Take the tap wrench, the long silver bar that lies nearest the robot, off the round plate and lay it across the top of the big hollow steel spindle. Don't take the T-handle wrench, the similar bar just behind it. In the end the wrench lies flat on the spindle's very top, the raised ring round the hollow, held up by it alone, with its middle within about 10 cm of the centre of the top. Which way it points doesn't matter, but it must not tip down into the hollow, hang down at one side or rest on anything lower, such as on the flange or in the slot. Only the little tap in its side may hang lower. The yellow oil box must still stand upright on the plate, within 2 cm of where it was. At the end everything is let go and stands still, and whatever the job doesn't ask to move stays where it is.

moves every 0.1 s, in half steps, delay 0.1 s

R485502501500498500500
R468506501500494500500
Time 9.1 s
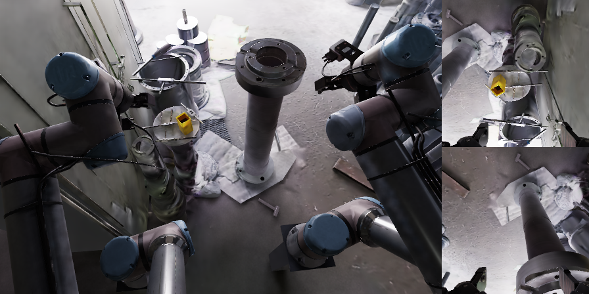C560 R585645386497587549400500494088 L436641368495586550400499492087

R431512503501488498500
R401520502501480498500
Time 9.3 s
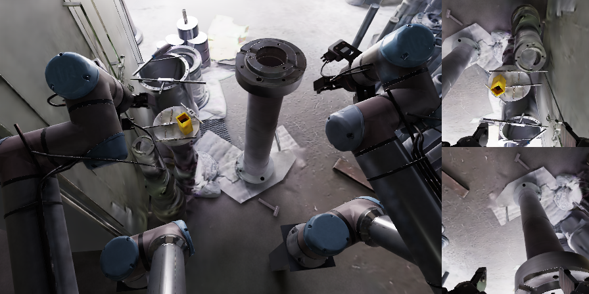C560 R582646386497587549400501492088 L436641368495586550400499492087

R361530507501470496500
R331540509501460496500
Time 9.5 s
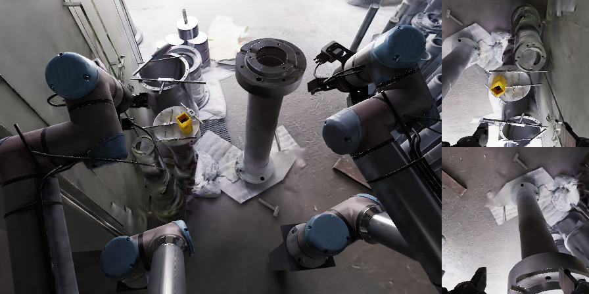C560 R576647386495587549401501488088 L436641368495586550400499492087

R309550511501450496500
R295558513502444494500
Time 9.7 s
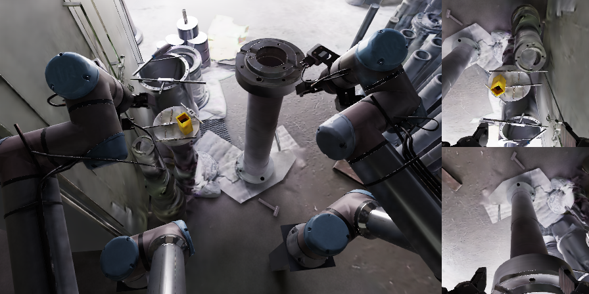C560 R566649387491587549402502479088 L436641368495586550400499492087

R289566513502438494500
R288572515502434494500
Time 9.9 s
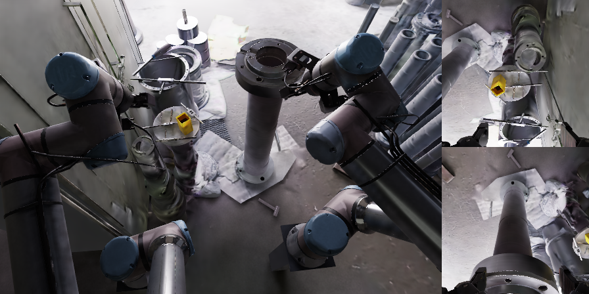C560 R553653388486587548405503467088 L436641368495586550400499492087

R288578515502430494488
R290584515502428494488
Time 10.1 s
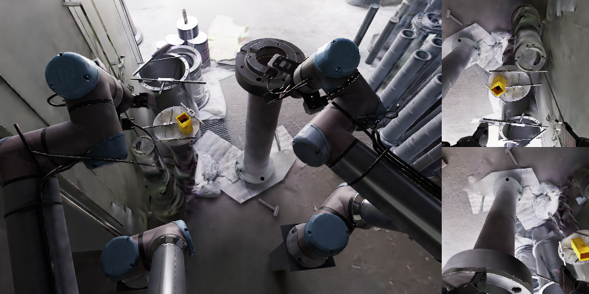C560 R541657389481587546411504455088 L436641368495586550400499492087

R293590518504426495480
R295594519504426495480
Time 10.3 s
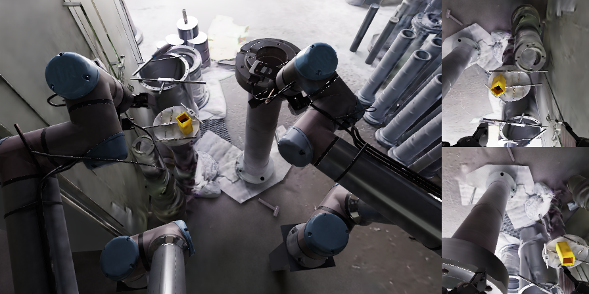C560 R528662390475587543419506442079 L436641368495586550400499492087

R299600520506424496480
R301604521506424496483
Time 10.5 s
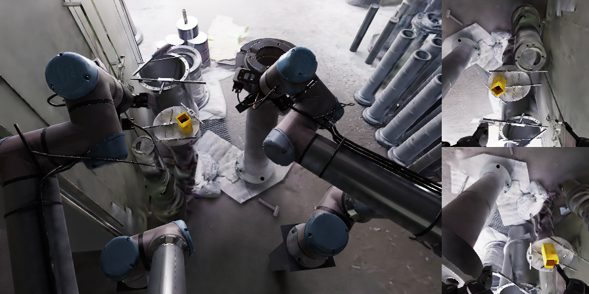C560 R516668391470587539429507430070 L436641368495586550400499492087

R303610522508424496480
R306616523508424496483
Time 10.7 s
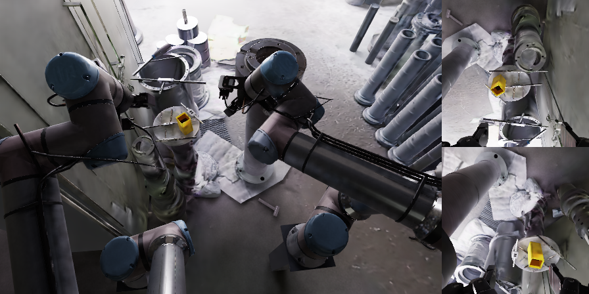C560 R504674393465587535441509420062 L436641368495586550400499492087

R310620525508426496481
R312622525507426498484
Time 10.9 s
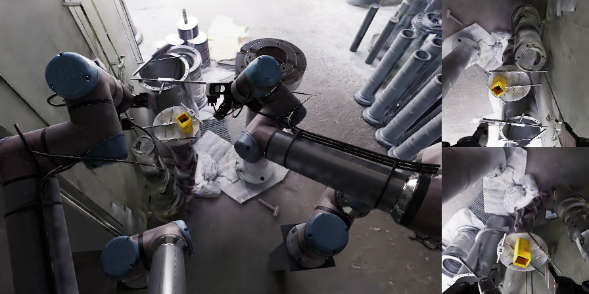C560 R492681394460587530454510412053 L436641368495586550400499492087

R316628525507428498484
R320634526506432500487
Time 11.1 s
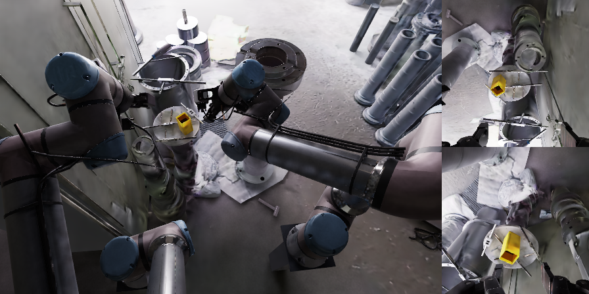C560 R481688396457586525469512406045 L436641368495586550400499492087

R326640528506436500492
R330646528506440500494
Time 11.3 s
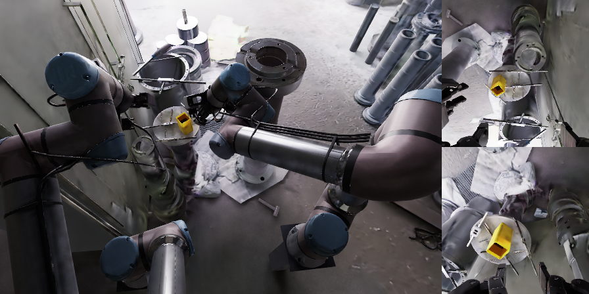C560 R471696397453586520482513402039 L436641368495586550400499492087

R346642527506448500500
R359636525504454501500
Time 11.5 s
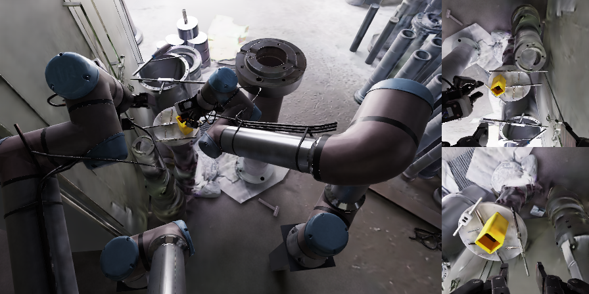C560 R461705399451586515494514401037 L436641368495586550400499492087

R384620522504468501500
R401606519502478501500
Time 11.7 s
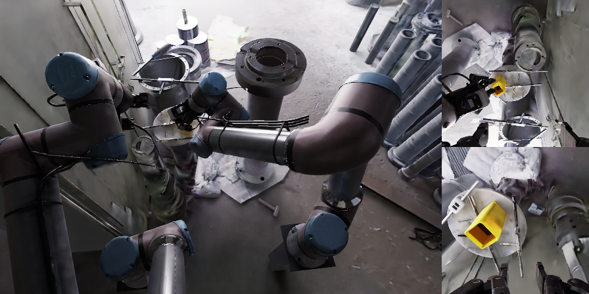C560 R452713401450586512503515401037 L436641368495586550400499492087

R426584516502488501500
R445566512500494500500
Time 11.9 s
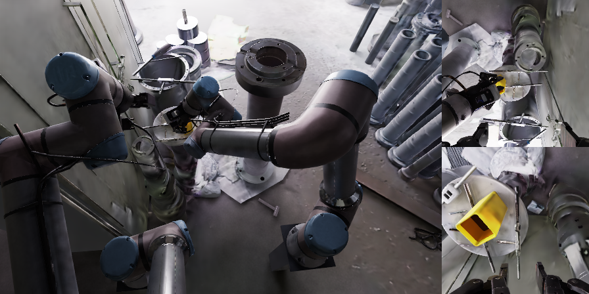C560 R447719402449586510507516401037 L436641368495586550400499492087

R463544508
R477526504
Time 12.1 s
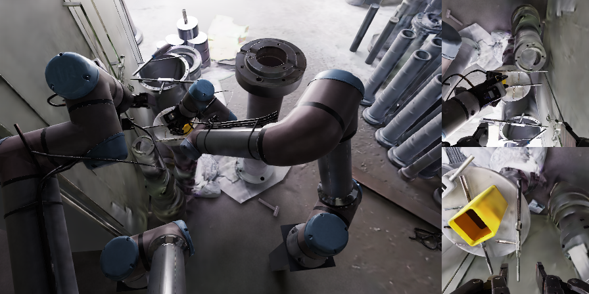C560 R444722402449586509508516402037 L436641368495586550400499492087

R486514503
R493508502
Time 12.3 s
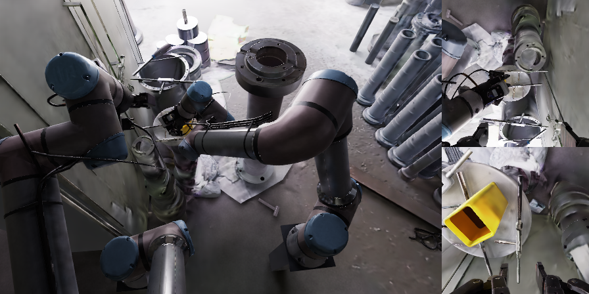C560 R443724403449586509508515402037 L436641368495586550400499492087

R496504501
hold
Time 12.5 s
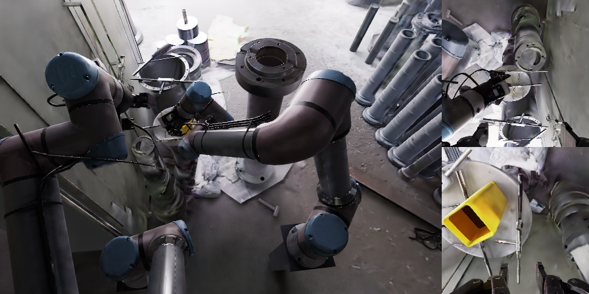C560 R442724403449586509508515402037 L436641368495586550400499492087

hold
hold
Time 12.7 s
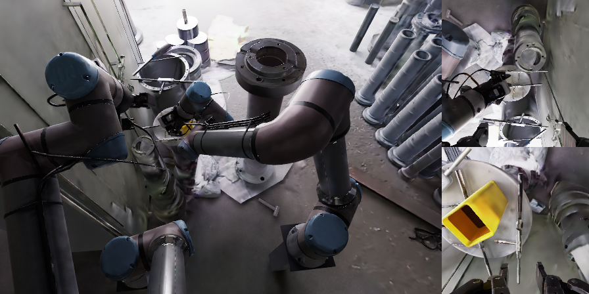C560 R442724403449586509508515402037 L436641368495586550400499492087

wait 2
R493514502
R484528503
R463562508
R445590510
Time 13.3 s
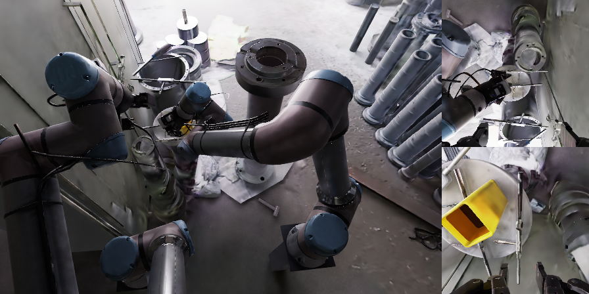C560 R441726403449586509508515402037 L436641368495586550400499492087

R433610514
R425622513
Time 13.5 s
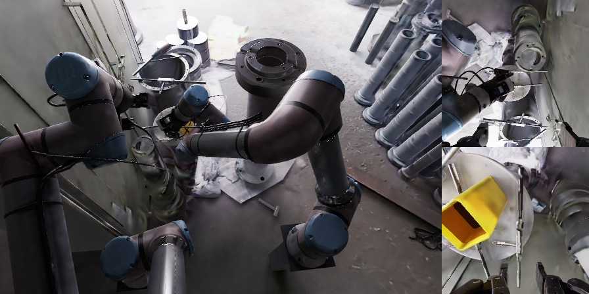C560 R437732404449586509508515402037 L436641368495586550400499492087

R432612511
R441600510
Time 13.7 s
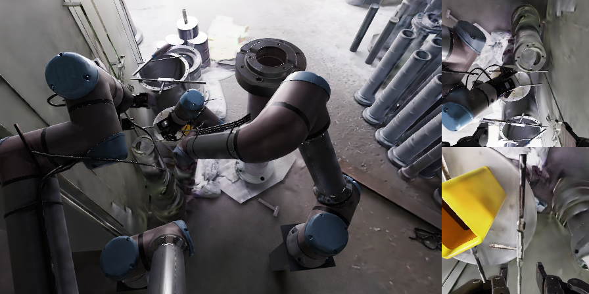C560 R433739404449586509508515402037 L436641368495586550400499492087

R454576509
R468556507
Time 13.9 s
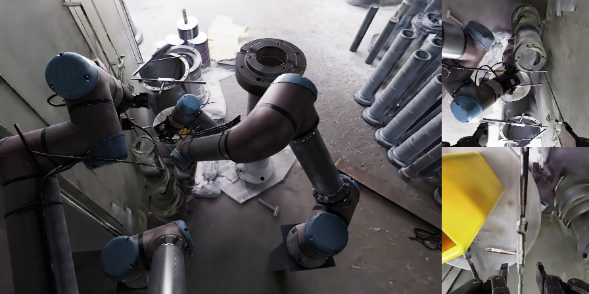C560 R429745405449586509508515402037 L436641368495586550400499492087

R479536505
R489522502
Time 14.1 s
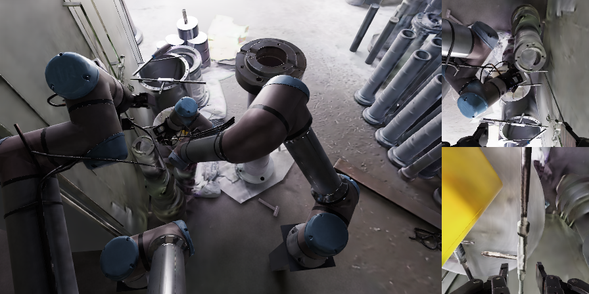C560 R428748405449586509508515402037 L436641368495586550400499492087

R493512502
R497506501
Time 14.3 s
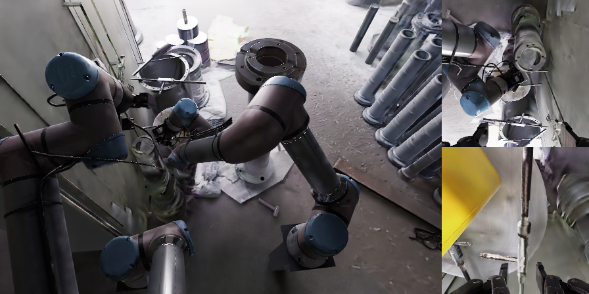C560 R427749405449586509508515402037 L436641368495586550400499492087

hold
hold
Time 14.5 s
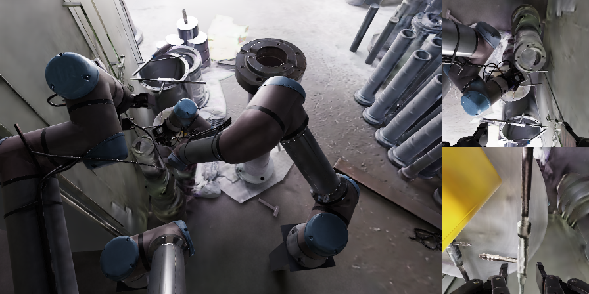C560 R427749406449586509508515402037 L436641368495586550400499492087

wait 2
R500500500500500500463
R500500500500500500463
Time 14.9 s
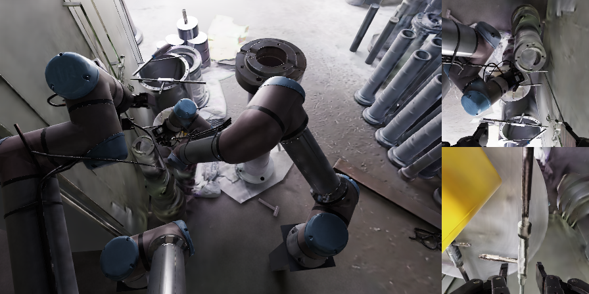C560 R427749406449586509508515402037 L436641368495586550400499492087

R500500500500500500463
hold
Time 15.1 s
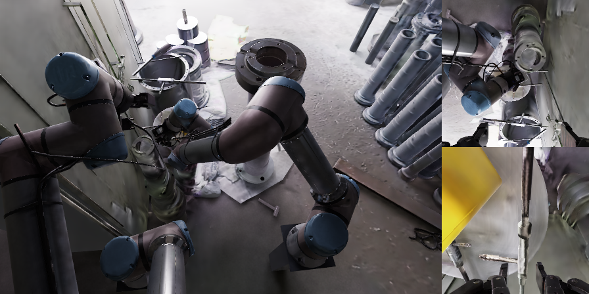C560 R427749406449586509508515402025 L436641368495586550400499492087

R500500500500500500475
R500500500500500500487
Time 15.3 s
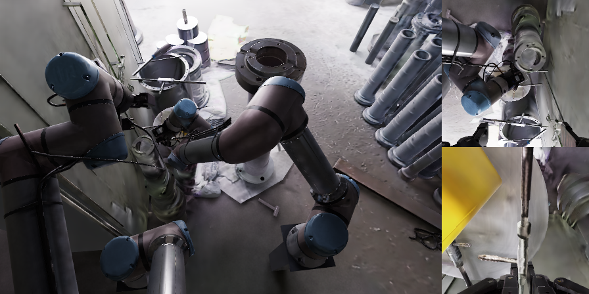C560 R427749406449586509508515402013 L436641368495586550400499492087

R500500500500500500487
R500500500500500500487
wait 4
R501490498
R503478499
R505454498
R508428496
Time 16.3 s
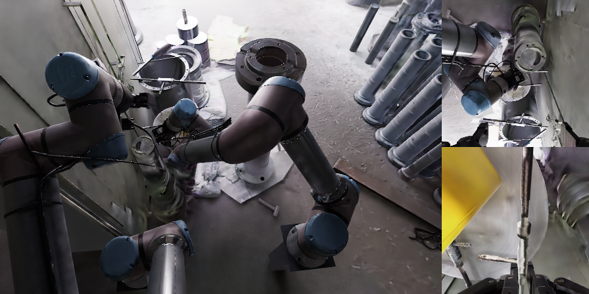C560 R427749406449586509508515402013 L436641368495586550400499492087

R512394496
R519368494
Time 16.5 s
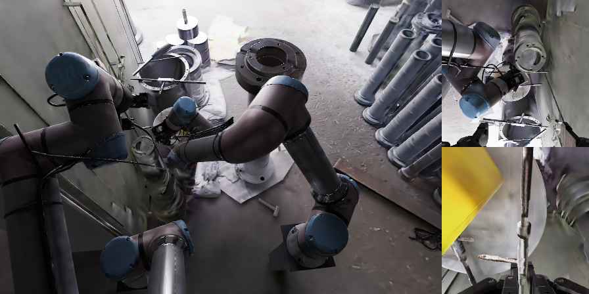C560 R427744405449586509508515402013 L436641368495586550400499492087

R532338495
R544318495
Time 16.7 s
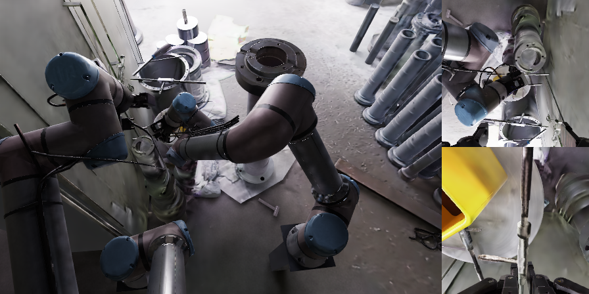C560 R428736405450586509508515402013 L436641368495586550400499492087

R559306496500502500490
R571300498500506500490
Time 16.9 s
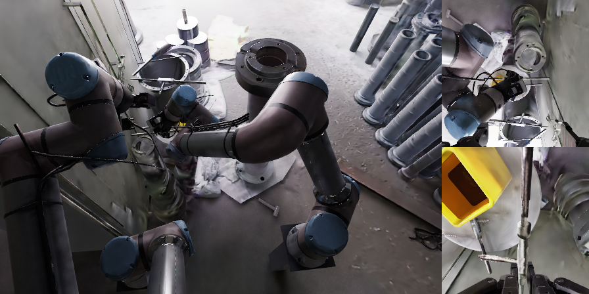C560 R431725405450586509508515402013 L436641368495586550400499492087

R587302502500514500490
R598304506500520500490
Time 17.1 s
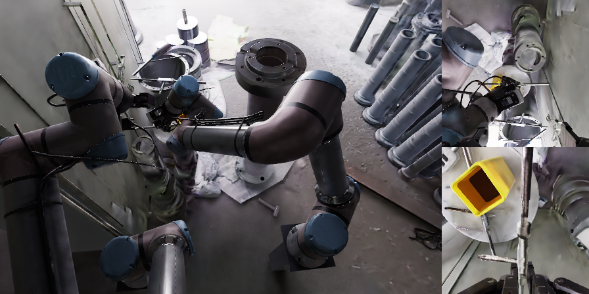C560 R435713405450586510507515401013 L436641368495586550400499492087

R611310511502530501490
R620316514502536501490
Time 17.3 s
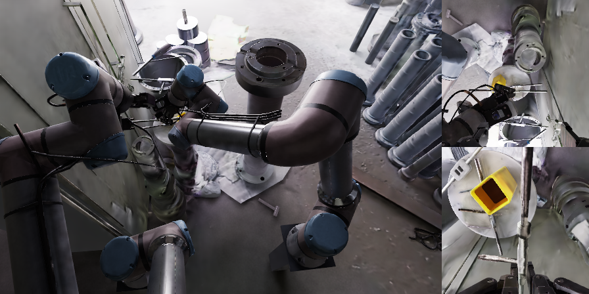C560 R441702405450586512502515401013 L436641368495586550400499492087

R633326521502544501490
R642332526500548500490
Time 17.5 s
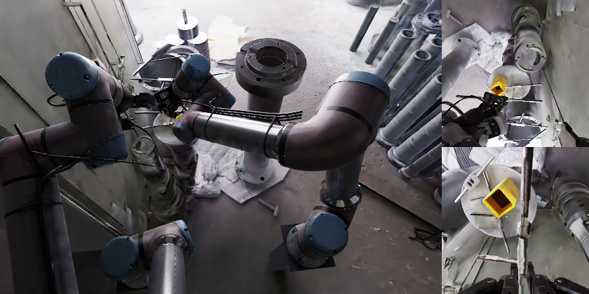C560 R448691406451586516495516401013 L436641368495586550400499492087

R652344534499554502490
R658352538499558502490
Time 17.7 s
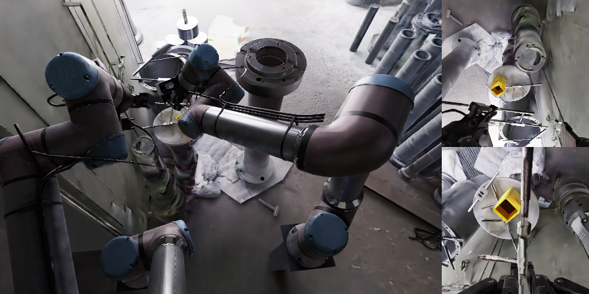C560 R456681408453586521484516402013 L436641368495586550400499492087

R668364546499562502490
R673372552500566500490
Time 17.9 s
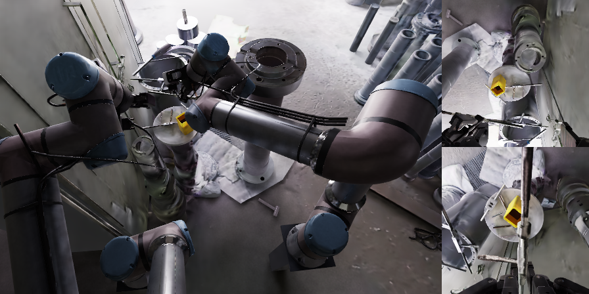C560 R466673411456586527472515405013 L436641368495586550400499492087

R678384560500570500490
R682392568502572501490
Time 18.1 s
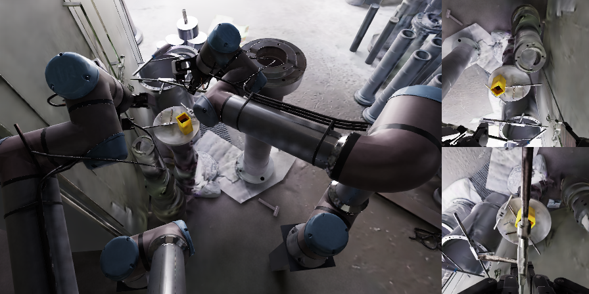C560 R476665414460586532460515410013 L436641368495586550400499492087

R685406576502574501490
R688416581502574501490
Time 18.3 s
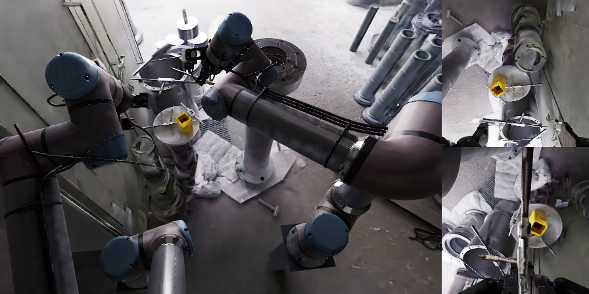C560 R487659418466586538446516417013 L436641368495586550400499492087

R687428587502576501490
R688440592502576501490
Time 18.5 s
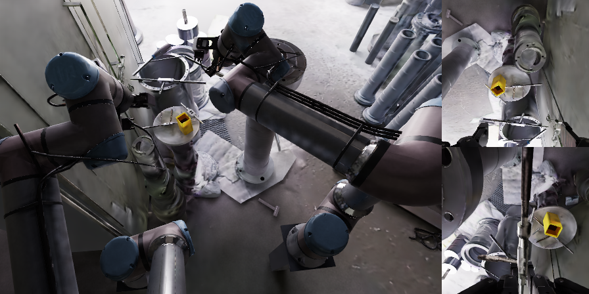C560 R498655424472586543434516426013 L436641368495586550400499492087

R690452597502576501490
R691462601502576501490
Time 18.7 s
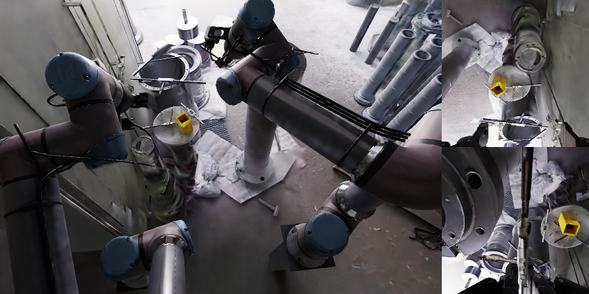C560 R509652429479586547423516438013 L436641368495586550400499492087

R691476608500576500490
R689492611500574500490
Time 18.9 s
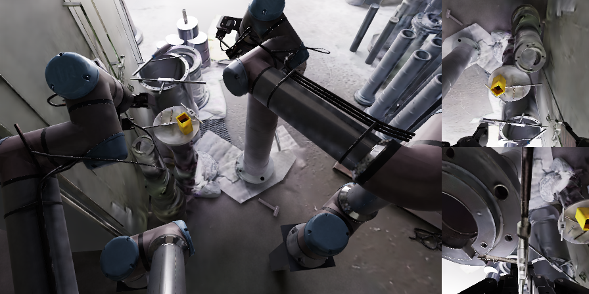C560 R520649435487585551415516451013 L436641368495586550400499492087

R676504607500568500490
R664514600500560500490
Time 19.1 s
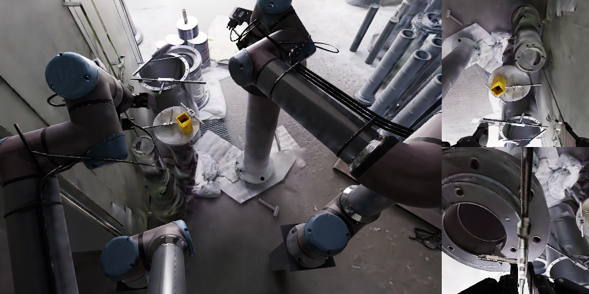C560 R531649442495585552408516464013 L436641368495586550400499492087

R639520585500546500490
R618524573500534500490
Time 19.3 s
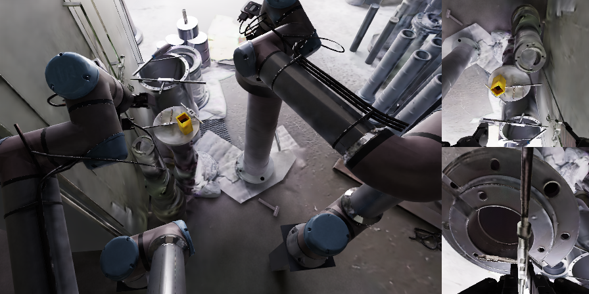C560 R540650448501585552404516476013 L436641368495586550400499492087

R591524554500522500490
R570520542500512500490
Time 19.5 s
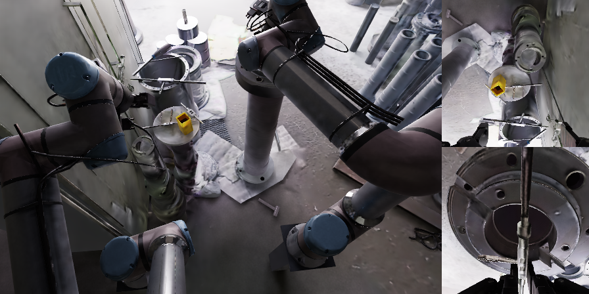C560 R547652452504585552403516482013 L436641368495586550400499492087

R545514527502506501490
R528508517
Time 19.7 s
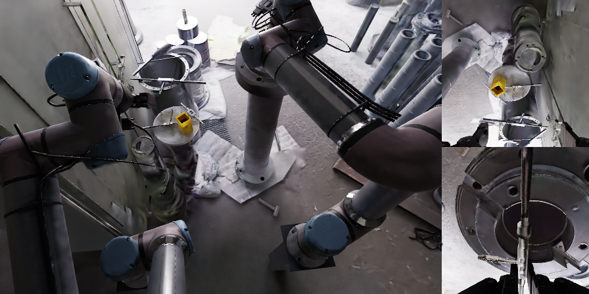C560 R551653455506585552403516484013 L436641368495586550400499492087

R516504508
R509504503
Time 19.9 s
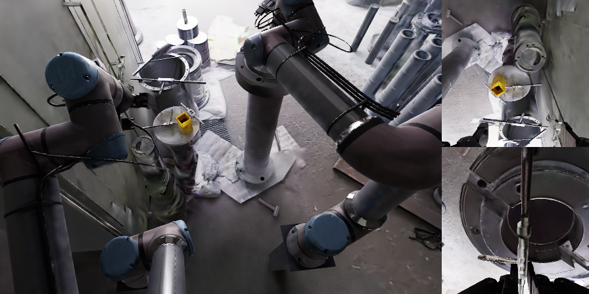C560 R552653456506585552402516484013 L436641368495586550400499492087

R504504499
R503502499
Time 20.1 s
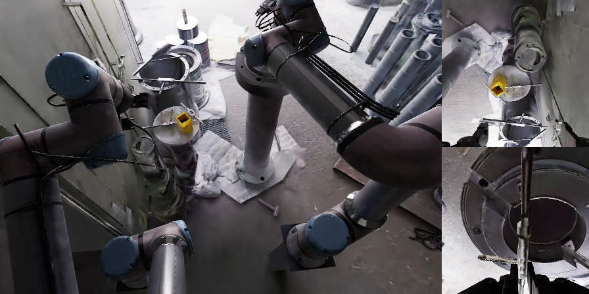C560 R553653456505585552402516485013 L436641368495586550400499492087

hold
hold
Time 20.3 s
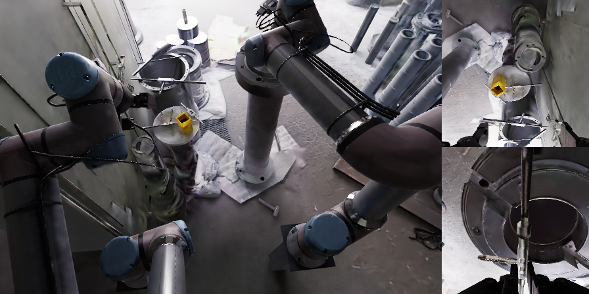C560 R553654456506585552402516485013 L436641368495586550400499492087

hold
hold
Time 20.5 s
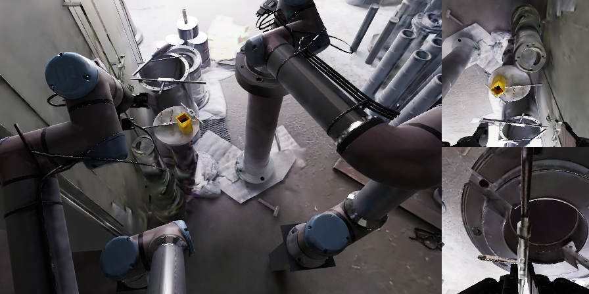C560 R553654456505585552402516484013 L436641368495586550400499492087

hold
R495508502
R492518504
R490534505
R487548506500502500490
R487556506
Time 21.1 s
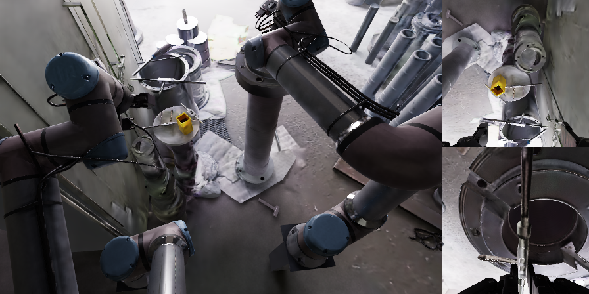C560 R552656456505585552402516485013 L436641368495586550400499492087

R489556507
R492548505
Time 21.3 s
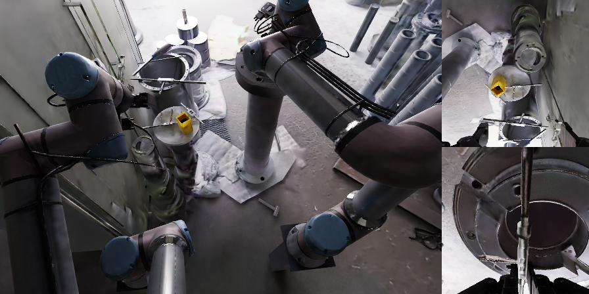C560 R552659456506585552402516485013 L436641368495586550400499492087

R494538504
R497528503
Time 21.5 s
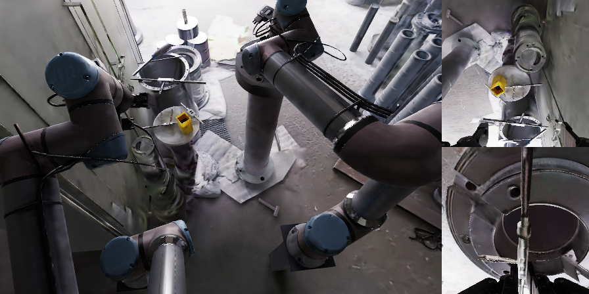C560 R551662456506585552402516485013 L436641368495586550400499492087

R499520502
R499514502
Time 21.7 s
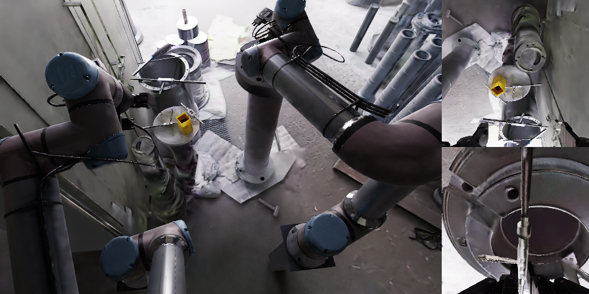C560 R551663456506585552402516485013 L436641368495586550400499492087

R499510502
R499508502
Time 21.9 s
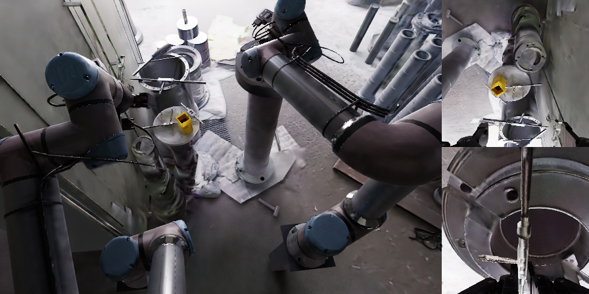C560 R551663456506585552402516485013 L436641368495586550400499492087

R499506502
R499506502
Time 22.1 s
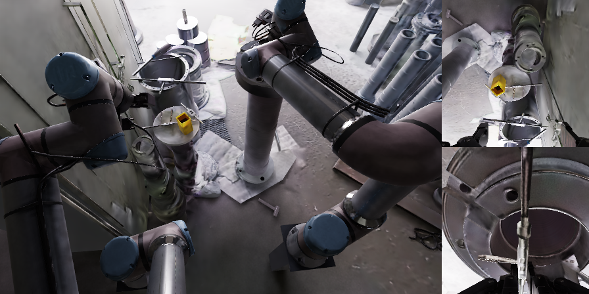C560 R551664456506585552402516485013 L436641368495586550400499492087

hold
hold
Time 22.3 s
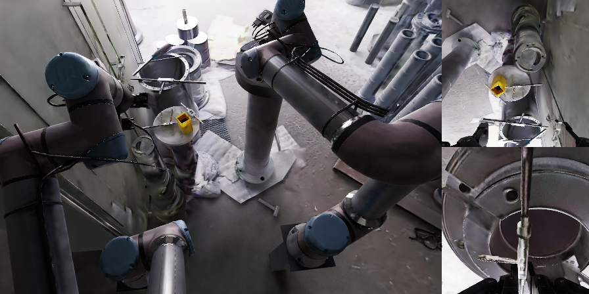C560 R551664457506585552402516485013 L436641368495586550400499492087

hold
hold
R501500498498500499524
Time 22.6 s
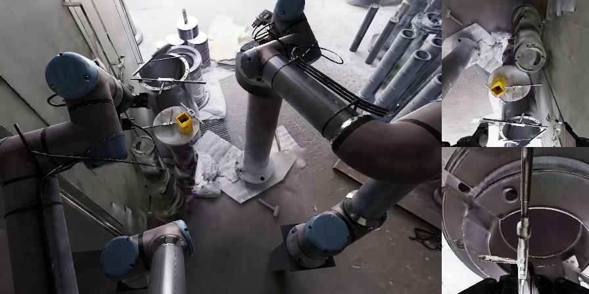C560 R551664457506585552402516485013 L436641368495586550400499492087

R501500498498500499524
R501500498498500499524
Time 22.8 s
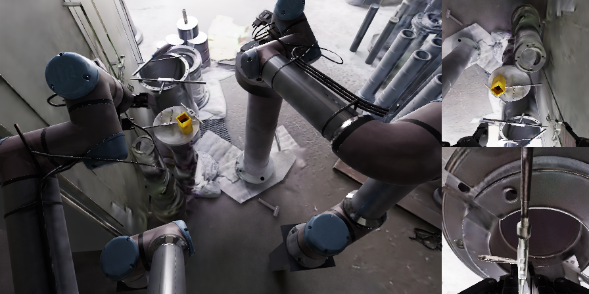C560 R551664457506585552402516485013 L436641368495586550400499492087

R501500498498500499524
R500498500500500500518
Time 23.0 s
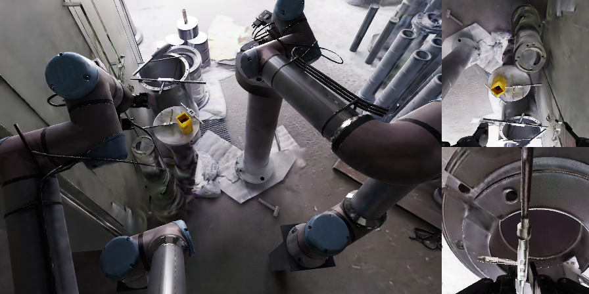C560 R551665457506585552402516485035 L436641368495586550400499492087

hold
hold
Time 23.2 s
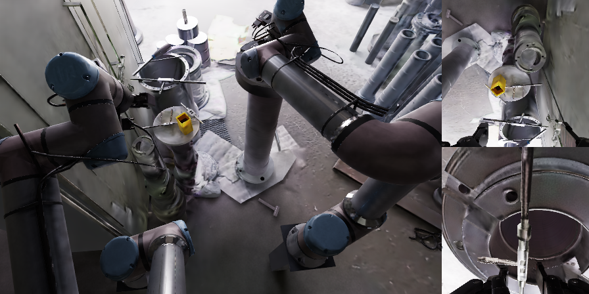C560 R551664457506585552402516485037 L436641368495586550400499492087

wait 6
R499488496
R500476494
R499450485
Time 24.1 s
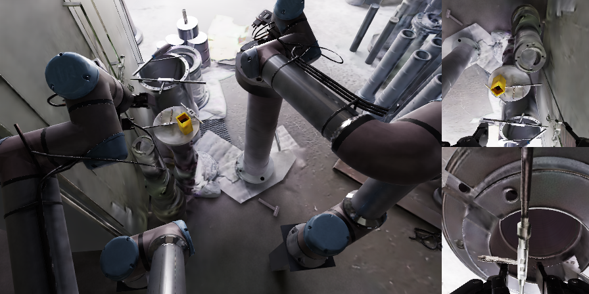C560 R551664456506585552402516485037 L436641368495586550400499492087

R498426476
R496402464
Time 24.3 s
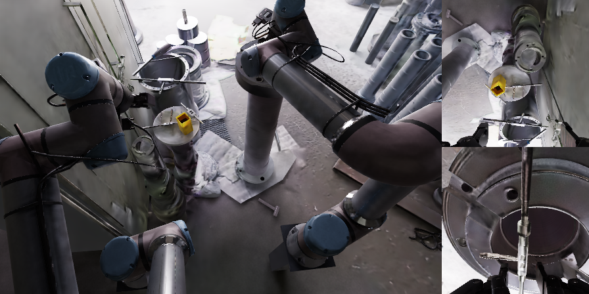C560 R551660456506585552402516485037 L436641368495586550400499492087

R496386454
R494390451
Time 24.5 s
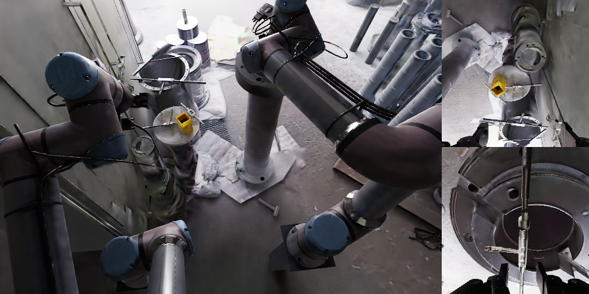C560 R551654454506585552402516485037 L436641368495586550400499492087

R496400452
R497428463
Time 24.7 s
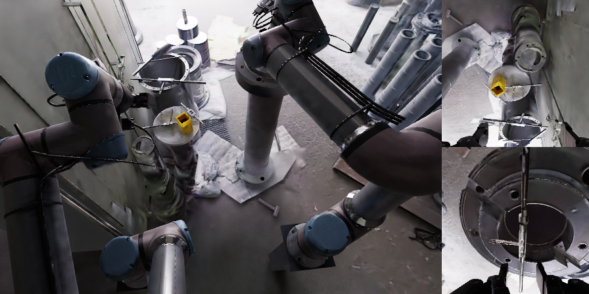C560 R550647451506585552402516485037 L436641368495586550400499492087

R498454476
R499476485
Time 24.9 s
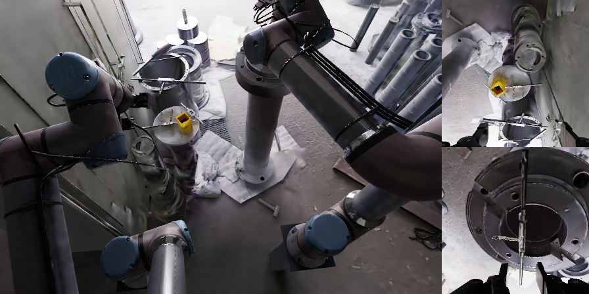C560 R550643448506585552402516485037 L436641368495586550400499492087

R500488494
R501494496
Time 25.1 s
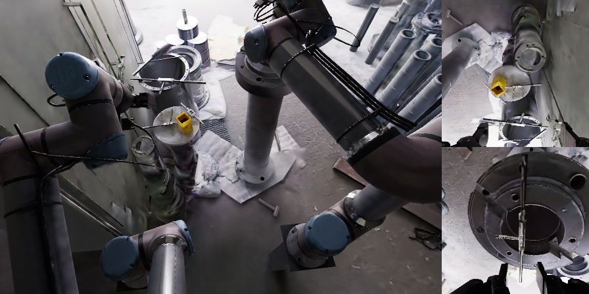C560 R550642448506585552402516485037 L436641368495586550400499492087

hold
hold
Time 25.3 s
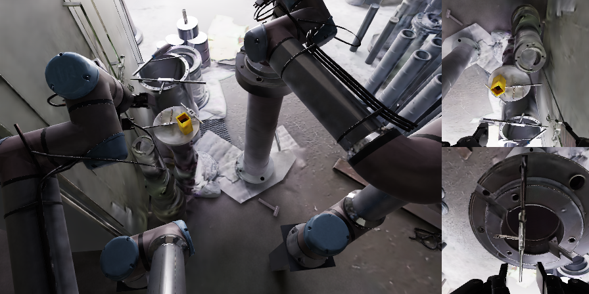C560 R550642447506585552402516485037 L436641368495586550400499492087

hold
hold
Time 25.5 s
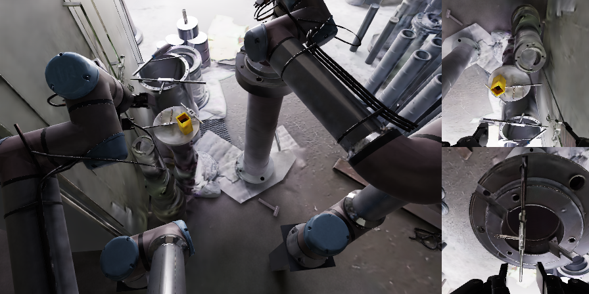C560 R550642447506585552402516485037 L436641368495586550400499492087

hold
hold
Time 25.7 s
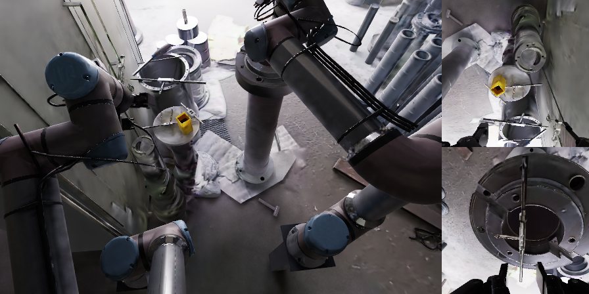C560 R550642447506585552402516485037 L436641368495586550400499492087

hold
hold
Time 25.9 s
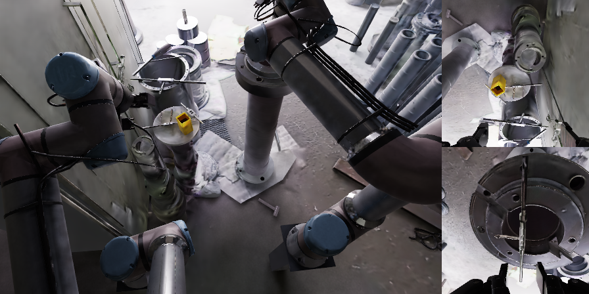C560 R550642447506585552402516485037 L436641368495586550400499492087

hold
hold
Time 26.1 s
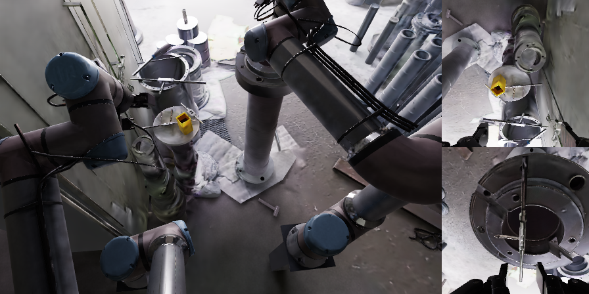C560 R550642447506585552402516485037 L436641368495586550400499492087

hold
hold
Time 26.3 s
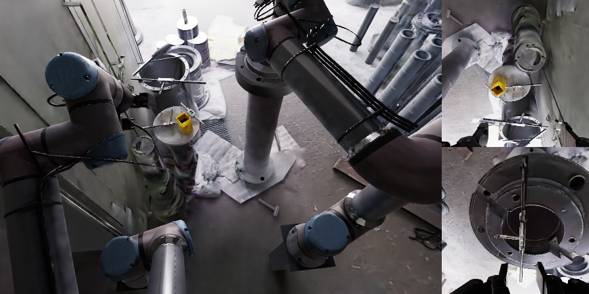C560 R550641447506585552402516485037 L436641368495586550400499492087

hold
hold
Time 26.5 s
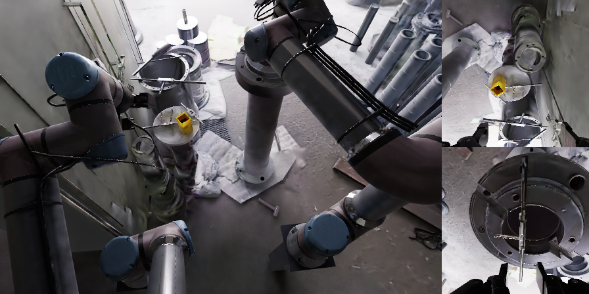C560 R550641447506585552402516485037 L436641368495586550400499492087

hold
hold
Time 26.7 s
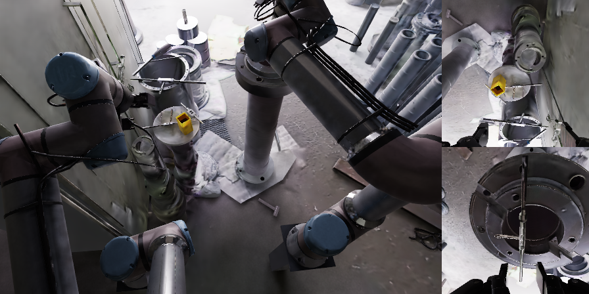C560 R550641447506585552402516485037 L436641368495586550400499492087

done
